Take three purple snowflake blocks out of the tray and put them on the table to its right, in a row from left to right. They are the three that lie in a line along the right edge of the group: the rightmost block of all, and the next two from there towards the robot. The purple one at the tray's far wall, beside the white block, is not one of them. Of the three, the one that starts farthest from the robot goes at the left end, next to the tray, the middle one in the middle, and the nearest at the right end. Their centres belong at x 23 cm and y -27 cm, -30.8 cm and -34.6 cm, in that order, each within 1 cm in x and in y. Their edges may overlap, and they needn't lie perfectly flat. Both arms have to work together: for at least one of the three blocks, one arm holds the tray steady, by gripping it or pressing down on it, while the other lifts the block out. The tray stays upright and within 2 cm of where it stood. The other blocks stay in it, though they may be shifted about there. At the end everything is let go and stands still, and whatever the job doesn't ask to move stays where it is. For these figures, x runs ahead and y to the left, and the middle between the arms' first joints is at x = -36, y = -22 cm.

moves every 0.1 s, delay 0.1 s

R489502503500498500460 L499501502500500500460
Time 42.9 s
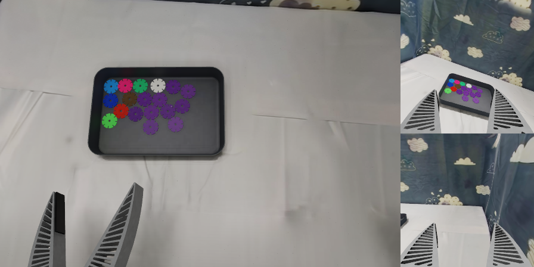C578 R592582247501535594600500499119e569542085 L464587248503538592595469510119e475542085

R477504507500496500460 L497503504499501500460
R469507510500495500460 L496506508499501500460e477513506
R466507511500495500462 L496505511499501500464e469515508
R464507512499494500470 L496507511499502502472
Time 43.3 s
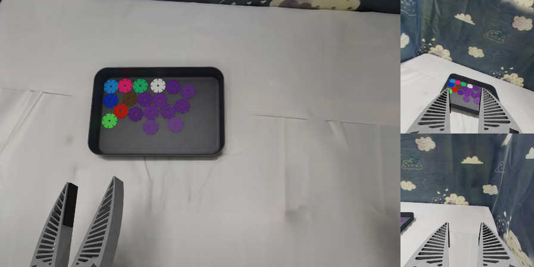C578 R583584249497535594600500504055e571544086 L462588250503539592595469510057e471545087

R477504509500496499493 L498504508499502501493
R477503509500496499500 L496505509
R470505510500495500500 L494507512499502501500e476515513
R465506512500494500500 L493509514498502501500e471517516
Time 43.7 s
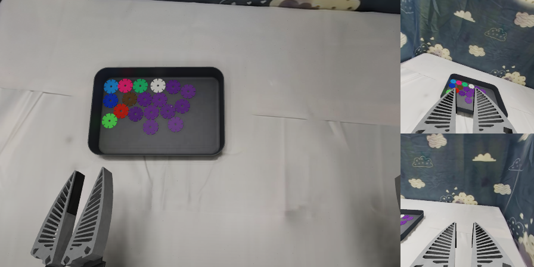C578 R572586253491536593600500510035e574550089 L461590254504540592595470509038e465551091

R477504509500497500500 L496506510
R477503509500497499500 L496505510499502501500
R471506510500495499500 L493508512
R465507512500494500500 L493509515498502501500
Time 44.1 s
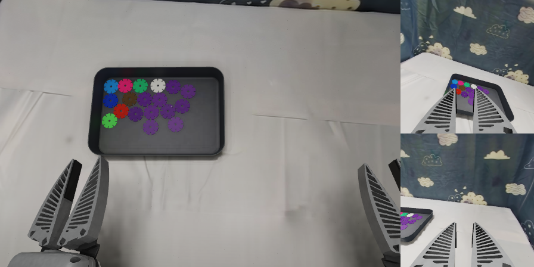C578 R561589257485537592599500516036e575556093 L458593258505542591596472508038e458556096

R477504509500496500500 L497505510e486511513
R478503509500496499500 L496504511e486509513
R470506510500495499500 L493507512499502501500
R465507512500495500500 L491508514498502501500
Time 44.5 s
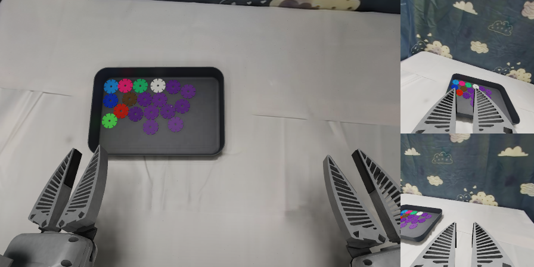C578 R550591260479537590597500522036e576562098 L456595263507544590596473506038e453561101

R478504509501497500500 L496505510
R479504509500496499500 L496505511499501501500
R471505511498495499500 L493507512499501501500
R465507513497494498500 L491508514498502501500
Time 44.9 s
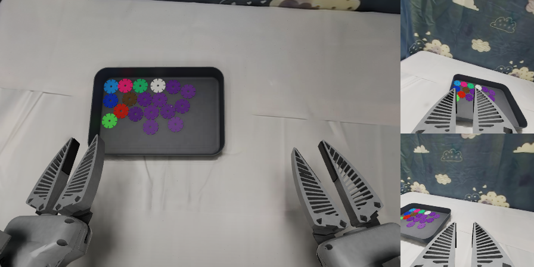C578 R539594263474538589596500528036e575567105 L454598267508545589596474505038e450565108

R477502510499496499500 L494506510
R477502510499496499500 L496505510499502501500
R470506510498495499500 L495508511498502501500
R465507513498494499500 L493509514498502501500
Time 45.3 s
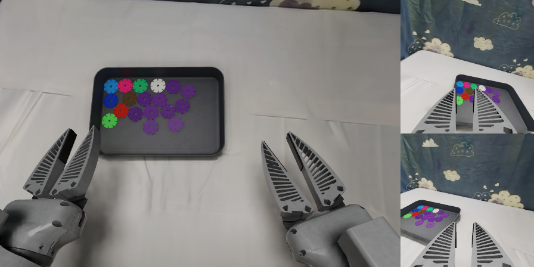C578 R528597267469542585594500534036e573573114 L451600271509547588597475504038e446568113

R478503510499496499500 L495505510
R477504510499496499500 L496506509499502501500
R470507510498495499500 L495509511498503501500
R464508512498494499500 L493510513497503501500
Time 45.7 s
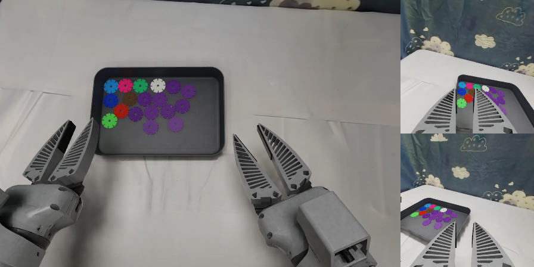C578 R519599270465544583592500539036e571577122 L449603275510549587597476502038e443570118

R477503510499496499500 L495506509
R477504510498495499500 L496506509499501501500
R471509510497493498500 L495510510498500502500
R465510512497492498500e486505532 L494512513
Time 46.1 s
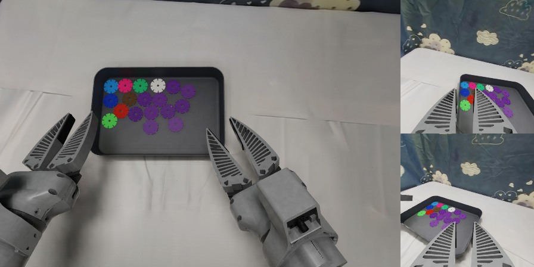C578 R508603274460547578589500546036e568579131 L447606279511551585597477501038e439571124

R476505508498495499500e488502521 L495508509
R478509508497497499500 L495507507499501502500e490498508
R476516508495498497500 L496508507e489497508
R475516509495498497500 L496508507499500502500
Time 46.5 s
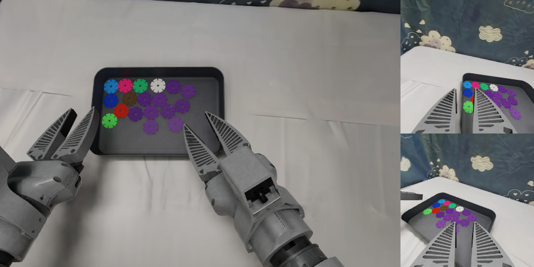C578 R496609277455553572585500553036e563580142 L445610283511553584598480500038e437571128

R480510509496498497500 L496506506
R489505506 L497503504
R492505504499499499500 L497503503499500501500
R492509503498499498500 L498502502
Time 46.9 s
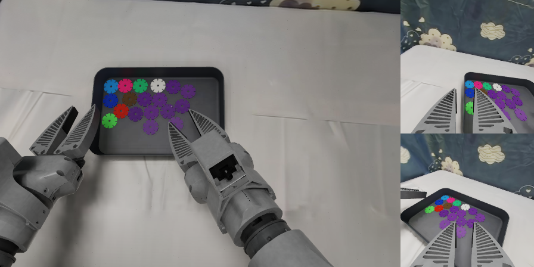C578 R490613280455558568584500555036e558580149 L444613284510554583598481501038e435571130

R491508503497499498500 L498503501
R493505503 L499503500
R494504503499500499500 L499502501
R495504502499500499500 L499502501
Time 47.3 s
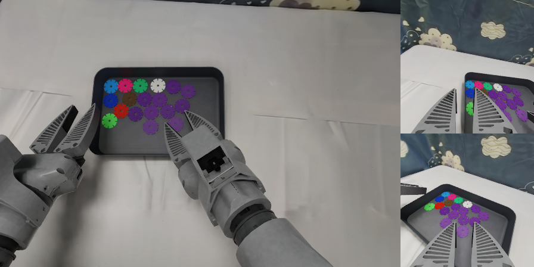C578 R487618280456561566583501555036e556579152 L444613285510555583598481500038e434571131

R495502502499499499500 L499502501
R496502502 Le494497502
R495503501499499499500 L498500501e494497502
R495503501 L498501500499500501500
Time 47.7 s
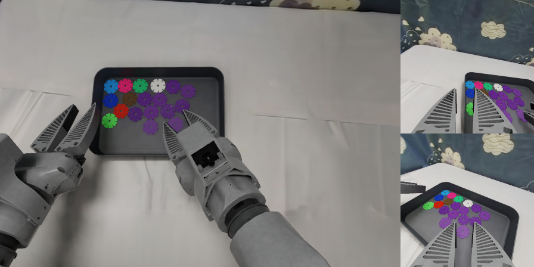C578 R486619281457563565583500556036e555579154 L444613285510555583598481501038e434571132

R496501500
R497499500
R498498500
R498498500
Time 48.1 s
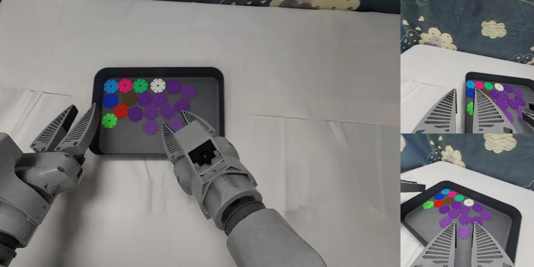C578 R486620281457564564583500556036e554578155 L443614285510555583598482501038e433571132

R498498500
R498498500
hold
hold
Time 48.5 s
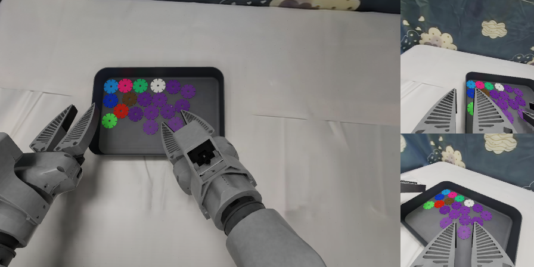C578 R486620281457563564583500556036e554578155 L443614285509555583598482501038e433571132

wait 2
R499502500 L501502500
R499503499 L501505500
R499504499 L501506500
R500505499 L500506500500500500495
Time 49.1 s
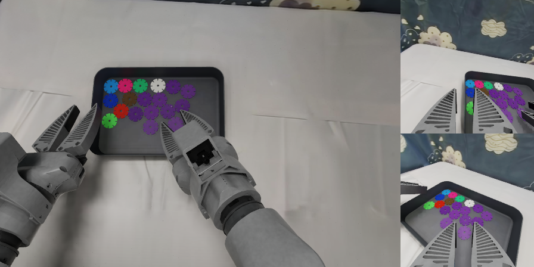C578 R485620282457563564583500556036e554578155 L444615285510556583598482501038e433571132

R500507498 L500506500500500500495
R501508497 L500506500
R502507498 L501506500500500500493
R502507498 L501506500501500500493
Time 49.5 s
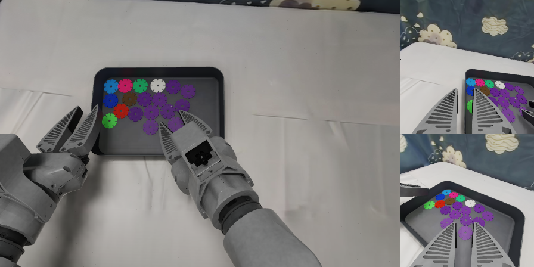C578 R485621281456563564583500556036e554578154 L444617285509556582598482501032e433571132

R502506499 L501505500
R502506499 L501506499500500500490
R503506499 L501506500500500500489
R503506499 L500506500500500500495
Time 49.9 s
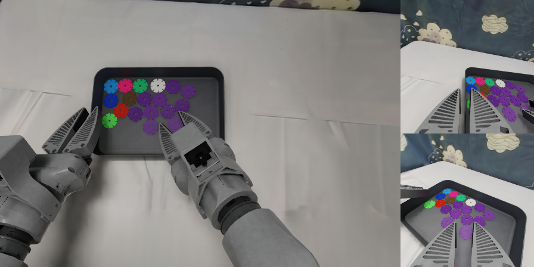C578 R484622281456563564583500556036e554578154 L445619285509555583598482501018e433571131

R503507499 L500504500
R504508499
R504508498e505502502
R504508498e506503502
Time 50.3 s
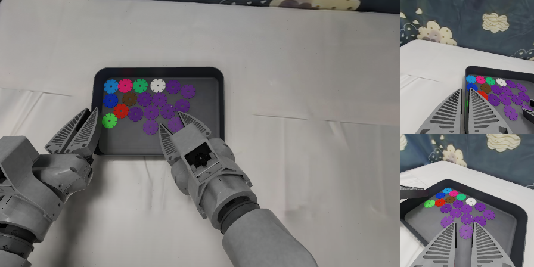C578 R484622281456563564582500557036e554579154 L445620285509556583598482501015e433571131

R500500500
R500500500500500500500
hold
hold
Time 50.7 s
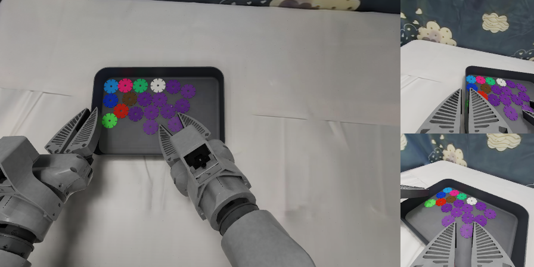C578 R484623281456563564583500556036e556579154 L445620285509555583598482501015e433571131

R502502500
R502502500
R502503499 L500500500500500500495
R502504498 L500499500500500500495
R502503498500500500495 L500500500500500500495
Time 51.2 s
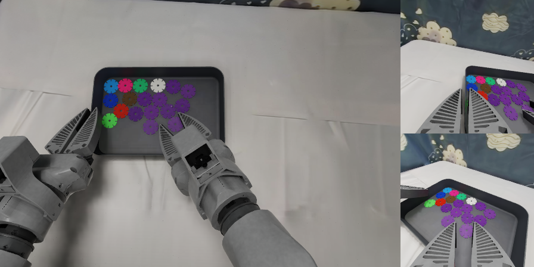C578 R484623281456562564583500556036e556579154 L445620285509555583598482501012e433571131

R501502498500500500495 L500500500500500500495
R501502499499500500494 L500500500500500500495
R501502499499500500494
R501502499499500500494
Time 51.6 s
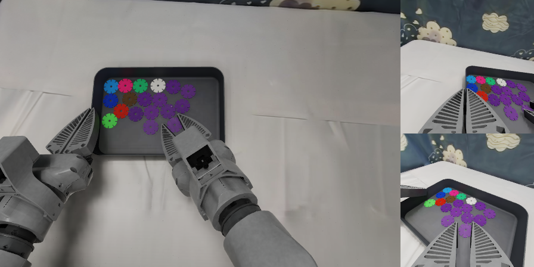C578 R484623281456562565583500556027e556579154 L444620285509555583598482501002e433571131

R499502498499500500494
R500502498500500500494
R500502498500500500495
R500502499500500500495
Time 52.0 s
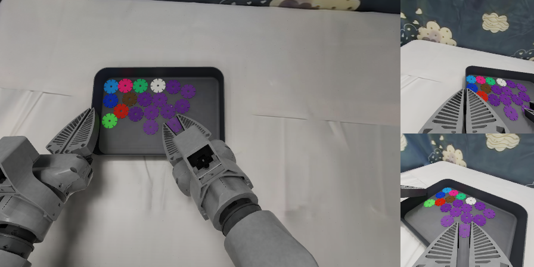C578 R484623281456562565583501556024e556579154 L444620285509555583598482501002e433571131

R500495499499500499507
R500489499
R501481501502499501500
R502476505505499502500
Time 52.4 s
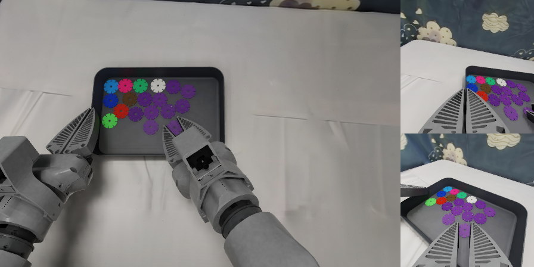C578 R485622280456563563583501556024e556579154 L444620285509555583598482501002e433571131

R504479504505500502500
R502486502503500502500
R503489502503499502500
R505490503503499502500
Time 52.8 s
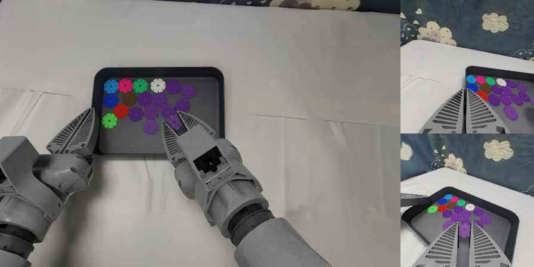C578 R485615280453559566582501557024e558580153 L444620285509555583598482501002e433571131

R506492504503500501500
R504493503502500501500
R504493503502499501500
R504493503503499502500
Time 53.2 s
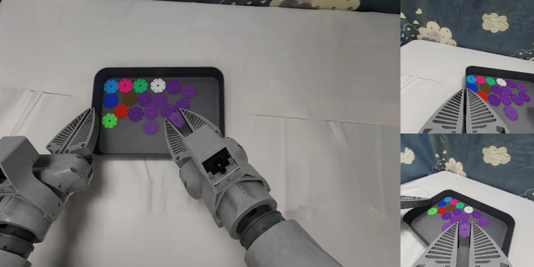C578 R487613281452557567582501558024e560581153 L444620285509555583598482501002e433571131

R504493504503500502500
R504494503
R502496502
R501497502
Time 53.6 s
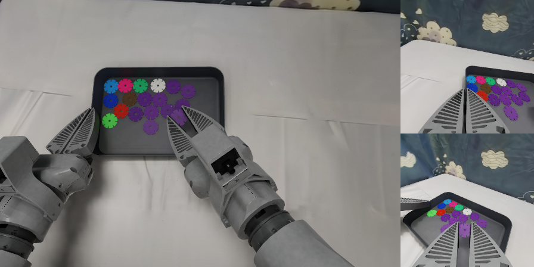C578 R488611281451555568581501558024e562581152 L445620285509555583598482501002e433571131

R501498501
R501498501
R501498501
R501499501
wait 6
R513500505501502500500
R525500509501504500500
R532502510500506500500
R533502509500506500500
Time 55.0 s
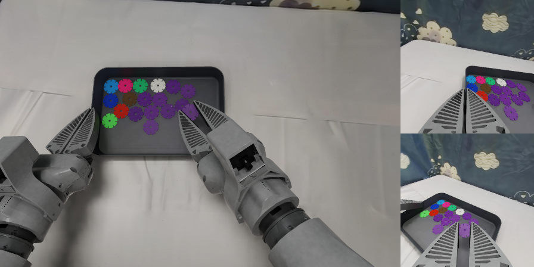C578 R495610284454554570584500555024e564582151 L445620285509555583598482501002e433571131

R532502509500506500500
R532501509500506500500
R533501510500506500500
R532501509500506500500
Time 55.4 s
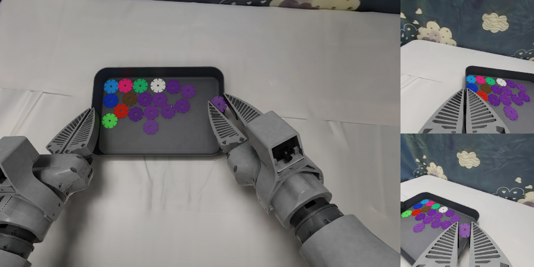C578 R509611288460554574588500547024e565582149 L445620285509555583598482501002e433571131

R532501509500506500500
R532501510500506501500
R532501510500506500500e496499497
R531501509500506500500e495499497
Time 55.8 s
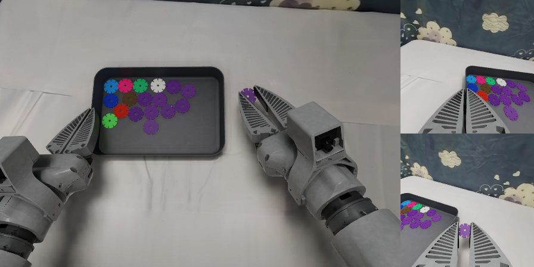C578 R523611293467553578592500539024e566582149 L445620285509555583598482501002e433571131

R532501511500507501500
R532501511501507500500
R531502510501508500500
R534504510500510500500
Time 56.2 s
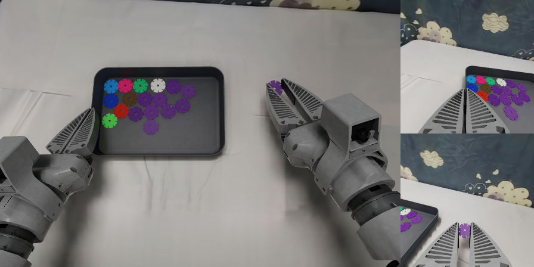C578 R537612297474553581595500530024e565582148 L445620285509555583598482501002e433571131

R532505510500510501500
R531508510498507500500
R529512509496504499500
R524510509496502499500
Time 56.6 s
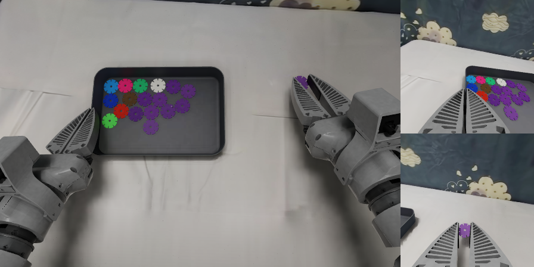C578 R550615300484554583598500519024e563582149 L445620285509555583598482501002e433571131

R517506508
R512507506497501500500
R510508505497502500500
R507507505497501500500
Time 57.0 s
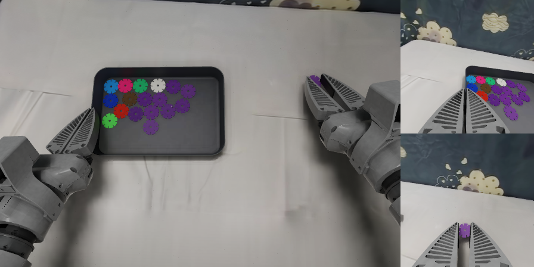C578 R557618302486558581599500517024e565582154 L445620285509555583598482501002e433571131

R505506504498501500500
R505504503498501499500
R504504503
R505503503
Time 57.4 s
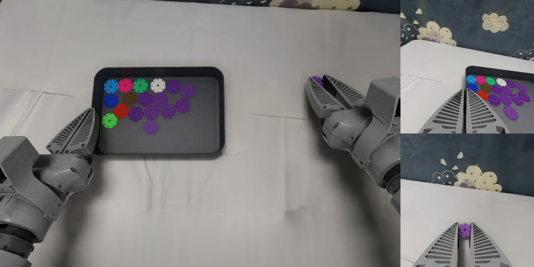C578 R559621303487560579599501516024e565582156 L445620285509555583598482501002e433571131

R506503503499501500500
R503500503
R499501502
R498503501
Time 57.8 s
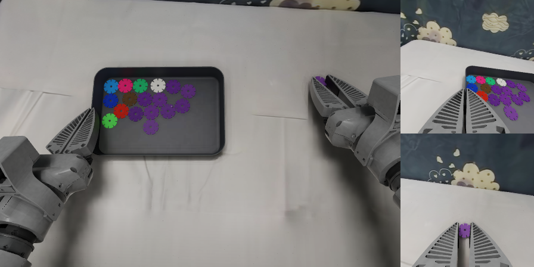C578 R562622303488561578599500515024e566582157 L445620285509555583598482501002e433571131

R498502501500500500514
R499500501500500500507
hold
hold
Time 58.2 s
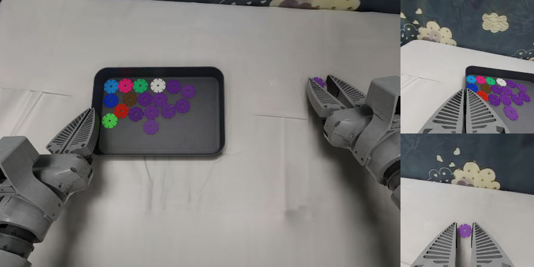C578 R561623303488561578599500515032e565582157 L445620285509555583598482501002e433571131

hold
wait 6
R490489500503499501506
R482479499506498501506
R468473497508497501500
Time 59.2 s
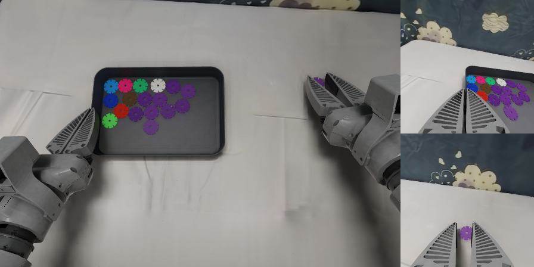C578 R559620304487559580599501516034e565582157 L445620285509555583598482501002e433571131

R461474496508497501500
R461482496505496501500
R465491496503494501500
R470494497502494500500
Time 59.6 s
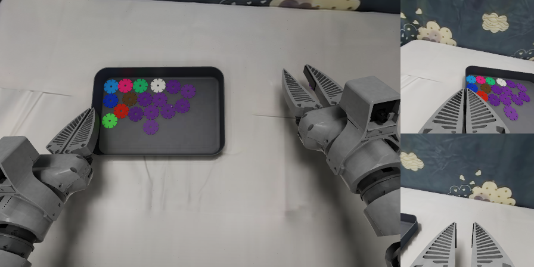C578 R543611303481552584598501522035e562581152 L445620285509555583598482501002e433571131

R468497497501494500500
R466499498501494500500
R468499499501495500500
R467497499501495500500
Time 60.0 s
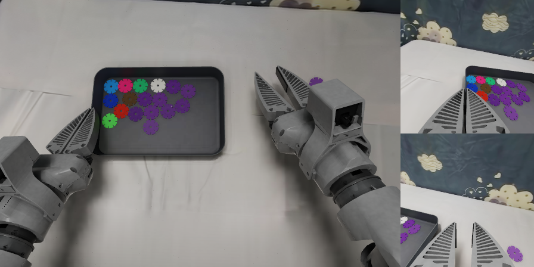C578 R529611302473551582595501530035e561581152 L445620285509555583598482501002e433571131

R466497500501495499500e499500507
R468497500501496499500
R468498499501496500500
R465498499501495500500
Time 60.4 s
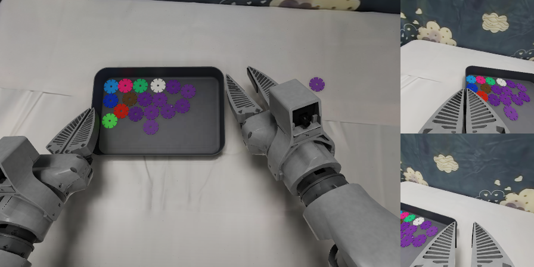C578 R516611301468551580593501536035e559580154 L445620285509555583598482501002e433571131

R465498500501495500500
R466501500500495500500
R467504500499494499500
R469505500499494499500e500499516
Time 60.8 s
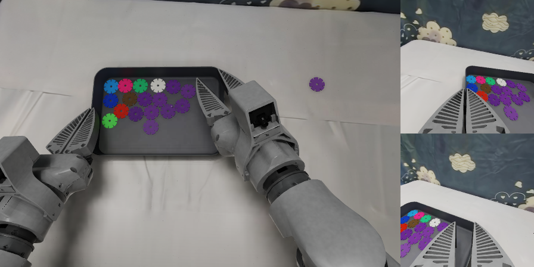C578 R502612300463551577590501543035e557580157 L445620285509555583598482501002e433571131

R482502500499497500500e503501512
R492509501497499498500
R493515500495499496500
R490515499495499497500
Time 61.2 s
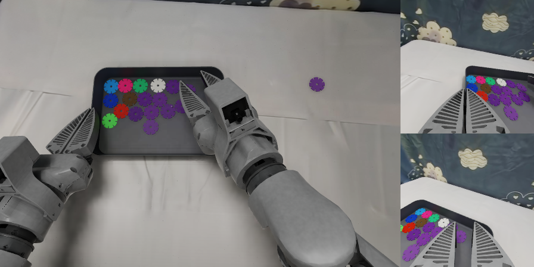C578 R494615300460555574588501547035e556579161 L445620285509555583598482501002e433571131

R492510501496499498500
R494508500497499498500
R496506500
R498506500
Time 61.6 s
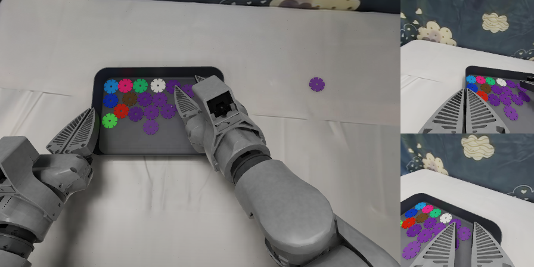C578 R492619300461560570588501548035e554578165 L445620285509555583598482501002e433571131

R500505501e508503502
R500505501e509504503
R502505502
R501504501
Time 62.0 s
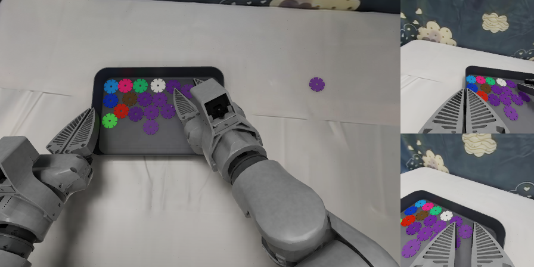C578 R491622299461560570588501548035e556578166 L445620285509555583598482501002e433571131

R501503500
R501503499
R500502499
R499502498
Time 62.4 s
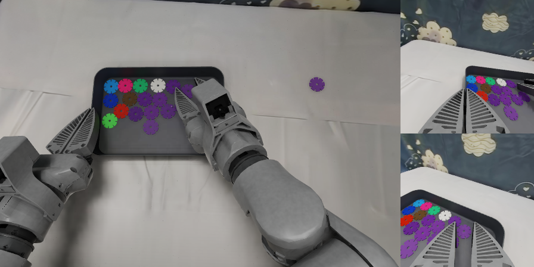C578 R492622300462560570588500548035e556579166 L445620285509555583598482501002e433571131

R499502498
R499502498
R500501499
R500501499
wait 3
R500501499
R501503498
R501502498500500500495
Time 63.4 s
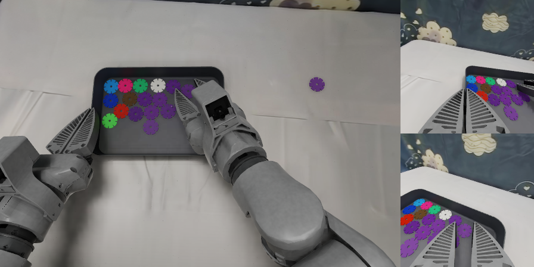C578 R492623300461560570588500548036e557579166 L445620285509555583598482501002e433571131

R501502499500500500495
R501502499500500500494
R500502499499500500494
R500502499499500500494
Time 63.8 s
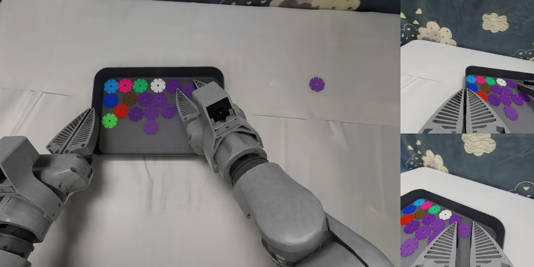C578 R492623300461559571588500548027e557579165 L445620285509555583598482501002e433571131

R500502499499500500494
R501502499499500500494
R501502499499500500495
R500502499499500500495
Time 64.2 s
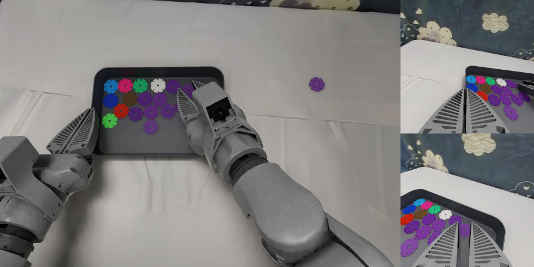C578 R492623300461559571588500548024e557579165 L445620285509555583598482501002e433571131

R500495499500500500507
R501489499
R502478501503499502500
R504470503506499503500
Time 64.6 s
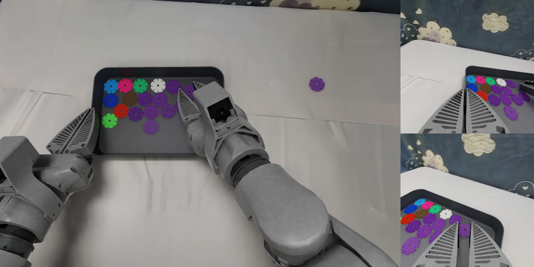C578 R492621299461559570588501548024e557579165 L445620285509555583598482501002e433571131

R511473503508498504500
R514476503508497505500e528510492
R513488503505499502500e521507496
R508495503
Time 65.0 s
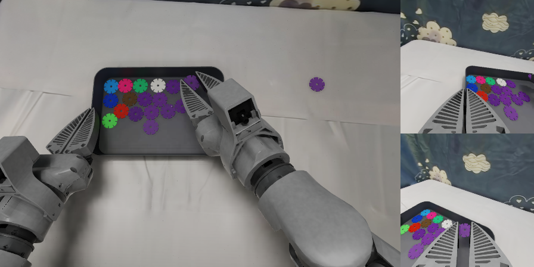C578 R495611299455551574586501551024e563581162 L445620285509555583598482501002e433571131

R502498502
R500497501
R500497501
R500497501
R500498501
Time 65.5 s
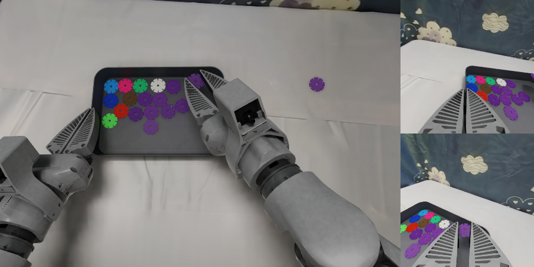C578 R496611300456550575586500551024e565582162 L445620285509555583598482501002e433571131

hold
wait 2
R514500502500503500500
R527501503499506500500
R538503505499508500500
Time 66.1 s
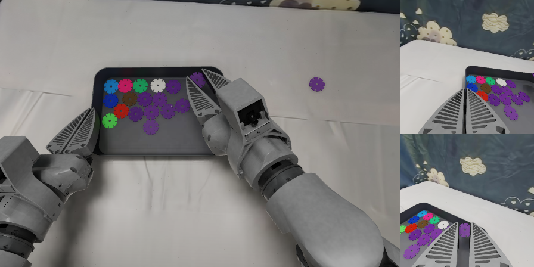C578 R499610300458549576587500549024e565582161 L445620285509555583598482501002e433571131

R539505504499508499500
R540505503498508499500
R541506503498509499500
R541507504498511499500
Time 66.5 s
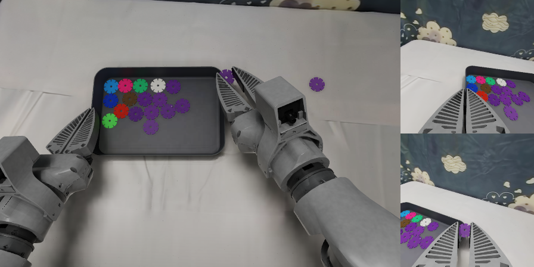C578 R513611302466550579592501539024e566582158 L445620285509555583598482501002e433571131

R540507504498511499500
R539510503497509499500
R537513503496506499500
R532513503496505498500
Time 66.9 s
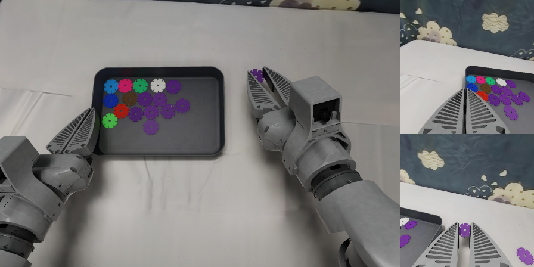C578 R526613303476552582596501528024e565582156 L445620285509555583598482501002e433571131

R523510502497504499500
R517509502497503499500
R514511502496502499500
R512510502496501499500
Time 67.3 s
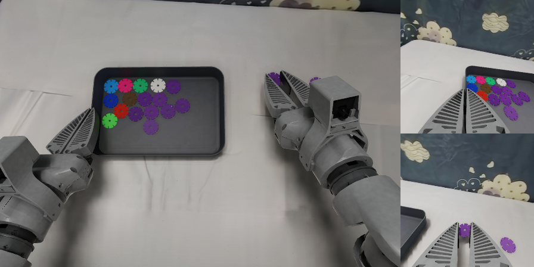C578 R537618303481557580597500522024e565582157 L445620285509555583598482501002e433571131

R510506503
R508504503498501500500
R507504503
R506503502
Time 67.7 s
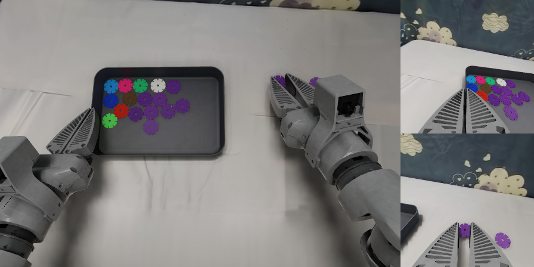C578 R540621303483560578598500521024e566582159 L445620285509555583598482501002e433571131

R506503502499500500500
R505502502
R503503502
R502504502
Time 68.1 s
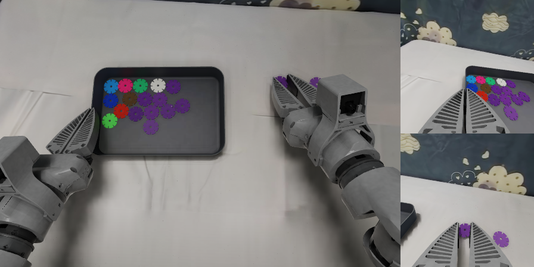C578 R541622303483561578598501521024e566582159 L445620285509555583598482501002e433571131

R502502502500501500514
R502500502500501500507
R502500502
R502500502
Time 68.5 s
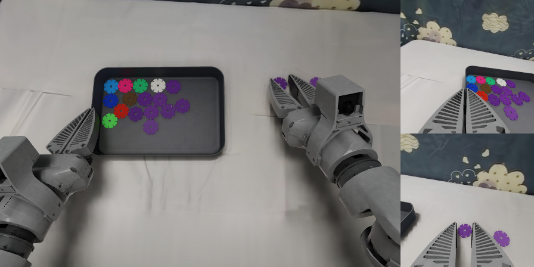C578 R541623304483561578598501521033e566582159 L445620285509555583598482501002e433571131

R502499502
R502499502
R503499502
R503499502
R501499501
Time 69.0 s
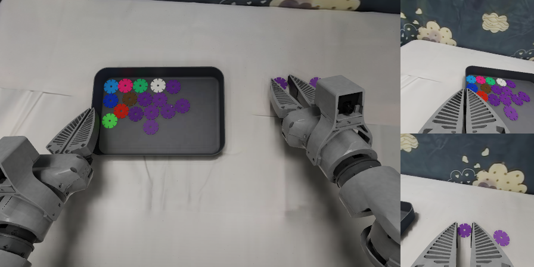C578 R541623304483561577598501521030e566582159 L445620285509555583598482501002e433571131

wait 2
R491488498503497501506
R481476496506494502506
R471476492507492502500
R467482489506492501500
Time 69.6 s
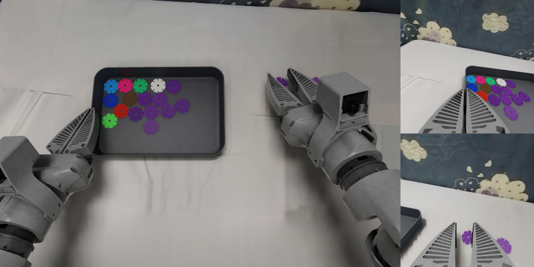C578 R537616304479556580597501525035e568583158 L445620285509555583598482501002e433571131

R466486488505493501500
R469491489501488501500
R472495490499482499500
R470496491498479498500
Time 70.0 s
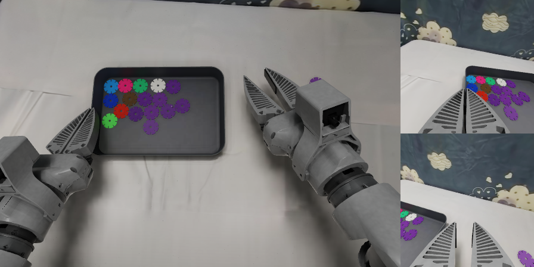C578 R524611300466552579592501539035e572584157 L445620285509555583598482501002e433571131

R468497492498480497500
R464499490498481498500
R464499491498482498500
R474500493499487498500
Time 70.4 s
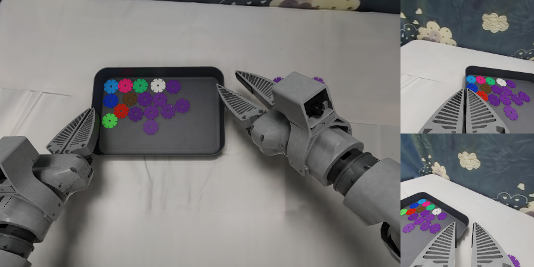C578 R510610297448555565578500562035e582583169 L445620285509555583598482501002e433571131

R475500494499486498500
R467502490498482499500
R478499496499488499500
R482502497499489498500
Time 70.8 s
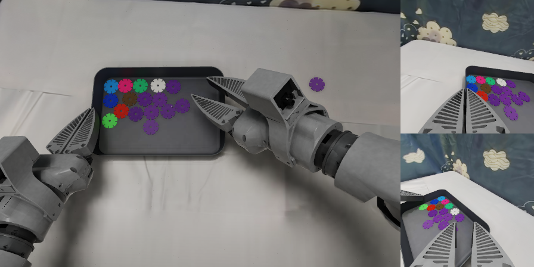C578 R499610294437557552564500577035e586581179 L445620285509555583598482501002e433571131

R475508491497486497500
R480513495497490495500
R487514499497496494500
R489515497497498495500
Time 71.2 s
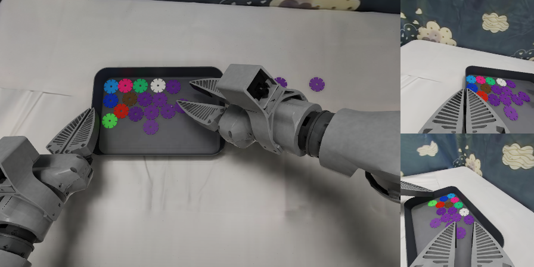C578 R492614292433562541553501585035e587577188 L445620285509555583598482501002e433571131

R492513498497499496500
R494511498497499496500
R496507498498500497500
R498506498
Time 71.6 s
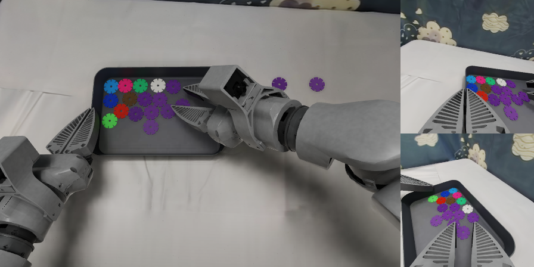C578 R489619292436567538552501585035e584576192 L445620285509555583598482501002e433571131

R499508497
R499509497
R498509496
R498510496
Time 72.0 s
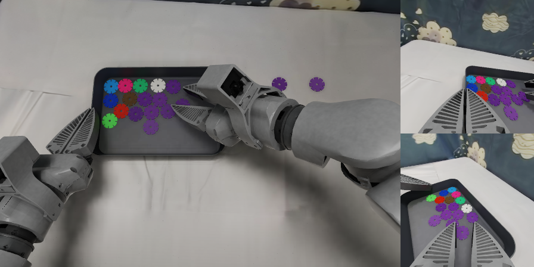C578 R489620293437567538552501585035e583576193 L445620285509555583598482501002e433571131

R499509495
R500509495
R500507495
R501506496
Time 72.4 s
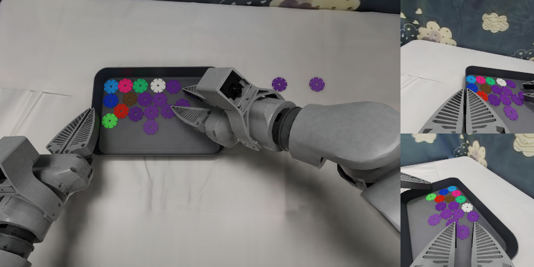C578 R488622292437567538552501585035e583576192 L445620285509555583598482501002e433571131

R500505496
R500505496
R500505496
R500503497
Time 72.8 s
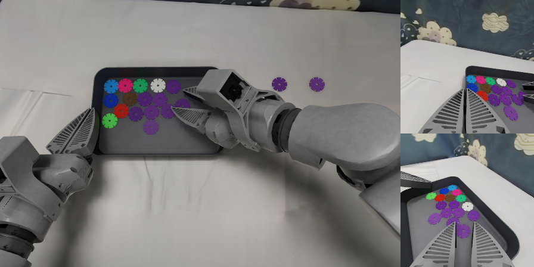C578 R488622292437568538552501585035e583576192 L445620285509555583598482501002e433571131

R500502498
hold
hold
hold
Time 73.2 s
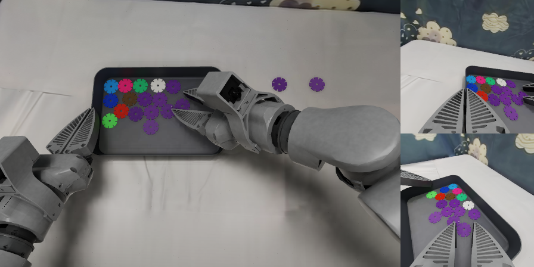C578 R489623291437568538552501585035e584576191 L445620285509555583598482501002e433571131

hold
R500501500
R500502500
R500502500500500500495
R501502499500500500495
R501502499500500500494
R500502498500500500494
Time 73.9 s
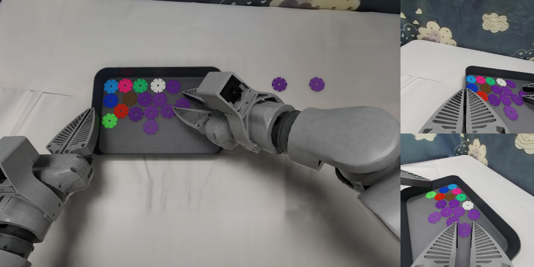C578 R489623292437567538552500585030e584576191 L445620285509555583598482501002e433571131

R500502498500500500494
R501502499499500500494
R501502499499500500494
R501501500499500500495
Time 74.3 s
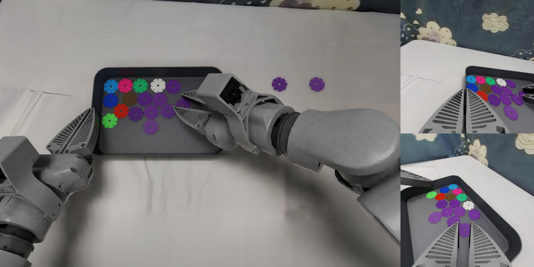C578 R488623291437567538552500585023e584577191 L445620285509555583598482501002e433571131

R501501500499500500495
R501495499499500500507
R501488499
R503478501502505503500
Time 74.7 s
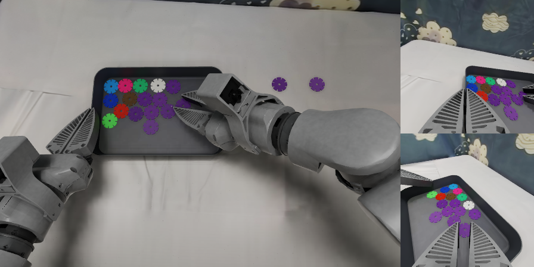C578 R489623291437568538552501585023e584577190 L445620285509555583598482501002e433571131

R504468505504510506500
R508475500504514507500
R512479500504516507500
R507491497502510505500
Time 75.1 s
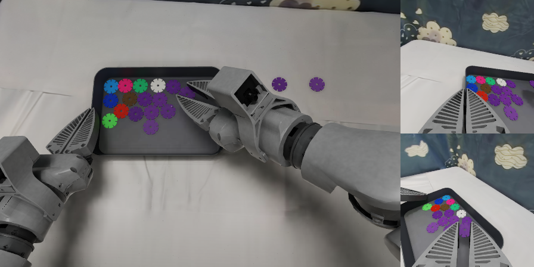C578 R492612293439560552564499577023e581580183 L445620285509555583598482501002e433571131

R501499496500503502500
R501499500
R501497502
R501498502
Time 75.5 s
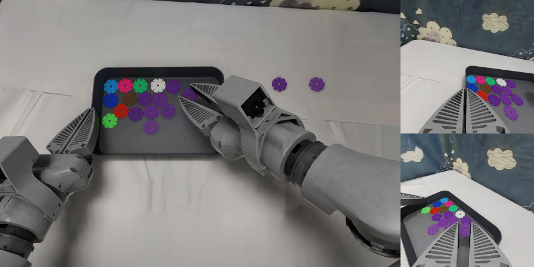C578 R493611292441559555568500573023e579582177 L445620285509555583598482501002e433571131

R501498502
R501498502
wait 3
R513500503500504501500
R525501506501509501500
R532504505501511501500
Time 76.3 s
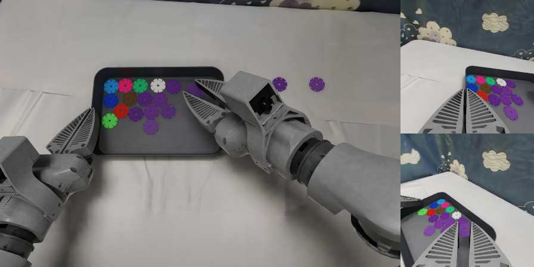C578 R497610294443557559571500570023e579582175 L445620285509555583598482501002e433571131

R533504503500511501500
R532503504500511501500
R531504503500511501500
R533505503500512501500
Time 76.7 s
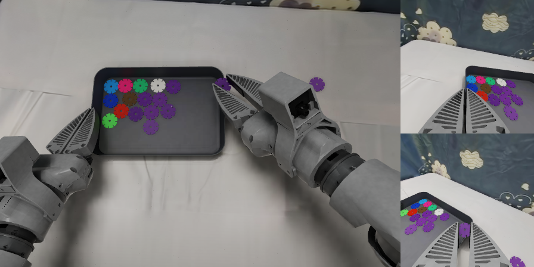C578 R509610297451556567581500559023e578583168 L445620285509555583598482501002e433571131

R532504503501511501500
R530502504501512501500
R533503505501513501500
R526502504501511502500
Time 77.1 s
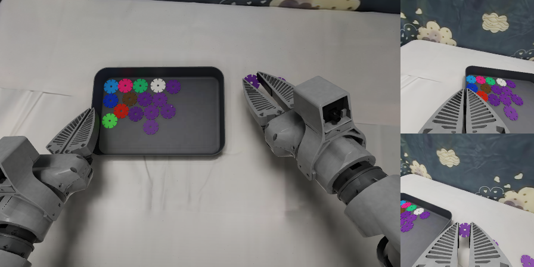C578 R524611299463555575590499544023e575584161 L445620285509555583598482501002e433571131

R525504504501513502500
R527505505502516501500
R528510504499512501500
R526513503496506501500
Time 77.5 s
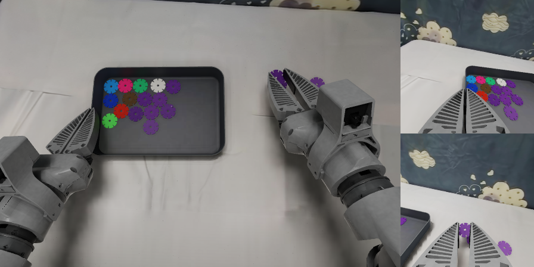C578 R538612302480553582597499524023e568583154 L445620285509555583598482501002e433571131

R524512504496504500500
R512506503498502500500
R507507503498501500500
R507508503497501500500
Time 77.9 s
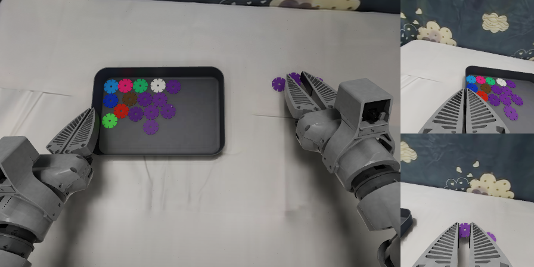C578 R547617303485557581598500518023e567583155 L445620285509555583598482501002e433571131

R506508503497501500500
R503505502498501501500
R502504502498501501500
R501504502
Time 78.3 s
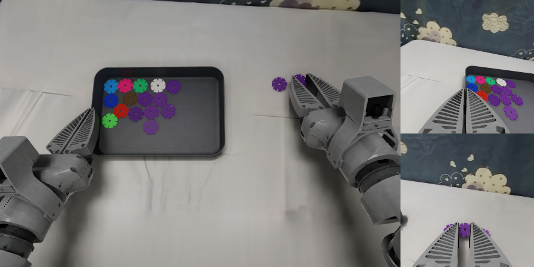C578 R551620303488560579599500515023e567583157 L445620285509555583598482501002e433571131

R501503502499500500500
R501502502499500500500
R500503502
R499504501
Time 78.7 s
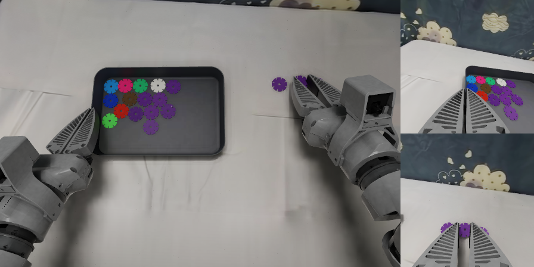C578 R552622303489561578599500515023e566583158 L445620285509555583598482501002e433571131

R497501501500500501514
R497500501500500501508
R497500501
R498500501
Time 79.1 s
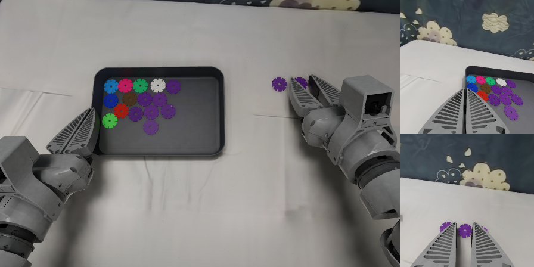C578 R552623304489561578599500514032e566582158 L445620285509555583598482501002e433571131

R498499501
R497499501
R498499501
R499498501
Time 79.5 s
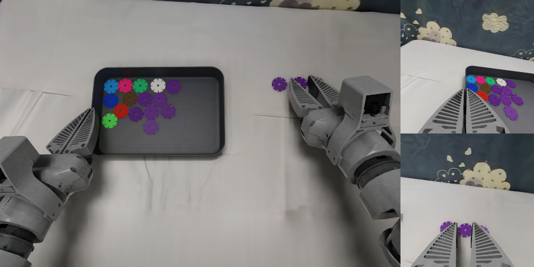C578 R552623303488561578599500514031e566582158 L445620285509555583598482501002e433571131

R499498501
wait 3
R500493498502500500500 L500500500500500500534
R500486495503500501500 L500500500500500500534
R502485481505500501506 L499492499500500500525
R504485469506499501506 L497485497500500500508
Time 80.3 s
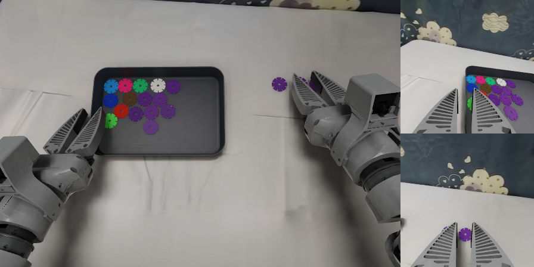C578 R552618303488558581599501514032e567583155 L445620285509555583598482501034e433571131

R503492470504499500500 L497486497
R503497471503500500500 L498486494
R502498473 L497484492
R504500474502500499500 L497486492
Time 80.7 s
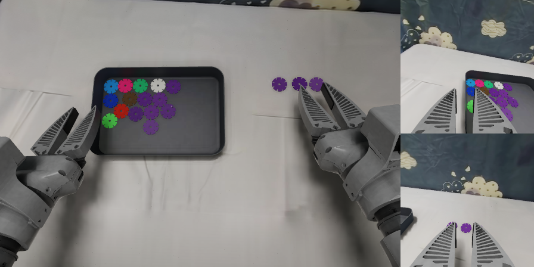C578 R553612293487552585599501515036e570582142 L443613284510555583598482501038e433570130

R503500479 L498490492
R503502482501500500500 L499492493
R502503489 L499496496
R502504491 L499497496
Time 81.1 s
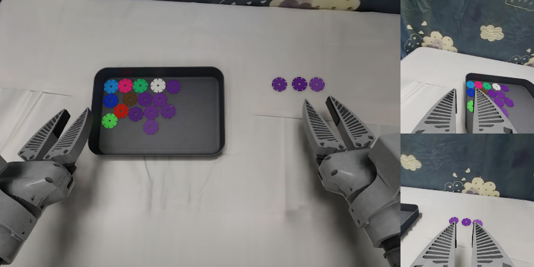C578 R554611287487549586599501515036e571581133 L443609281510555583598482500038e433570129

R502502492 L499496494
R502501492500500499500 L499496494e494494494
R502502492 L499498494e493493495
R502502493501500499500 L497497496
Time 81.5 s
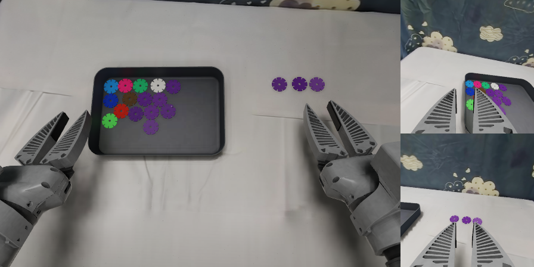C578 R554610285487549586599501515036e572580130 L443607280510555583598482501038e433569127

R502502493 L498495496
R502503493 L498495496
R501503494 L499498496
R501502496 L500501498e495495498
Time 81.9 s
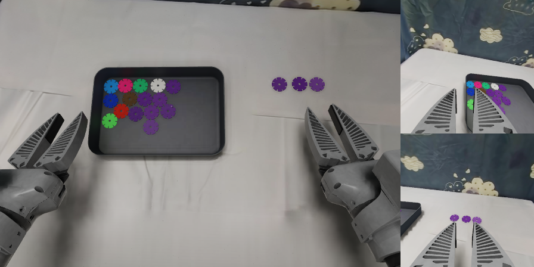C578 R554610283487548587599501515036e573579128 L442605278510555583598482501038e432567126

R501502497 L500501499e494495498
R501503497
R501504497
R500503497
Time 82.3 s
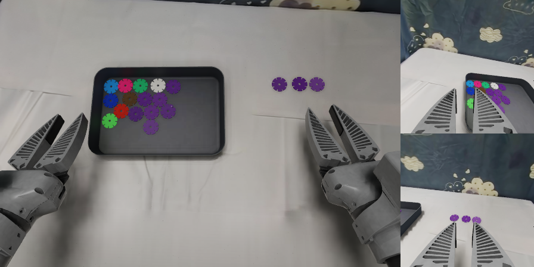C578 R554610283487548587599501515036e573579127 L442605278510555583598482501038e430566126

R500502498
hold
hold
hold
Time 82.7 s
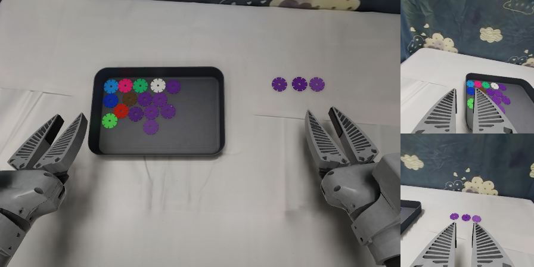C578 R554611282487548587599500515036e573579127 L442605278509555583598482501038e430566126

hold
hold
hold
hold
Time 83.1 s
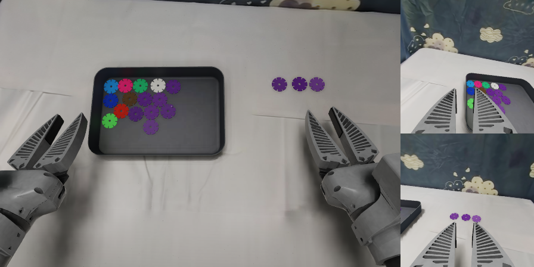C578 R554611282487548587599500515036e573579127 L442605278509555583598482501038e430566126

hold
hold
hold
hold
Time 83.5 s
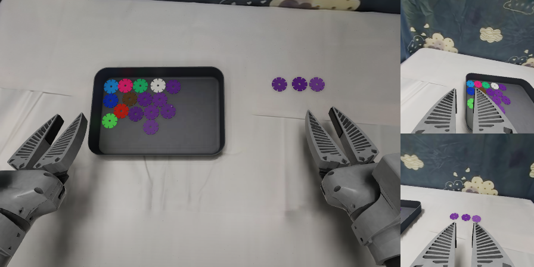C578 R554611282487548587599500515036e573579127 L442605278509555583598482501038e430566126

hold
hold
hold
hold
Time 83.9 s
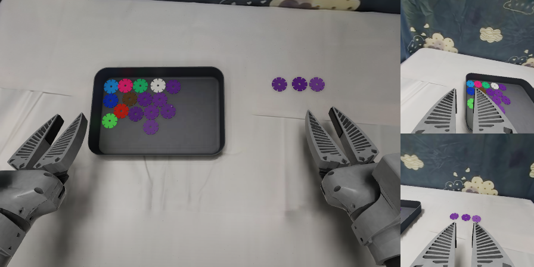C578 R554611282487548587599500515036e573579127 L442605278509555583598482501038e430566126

done
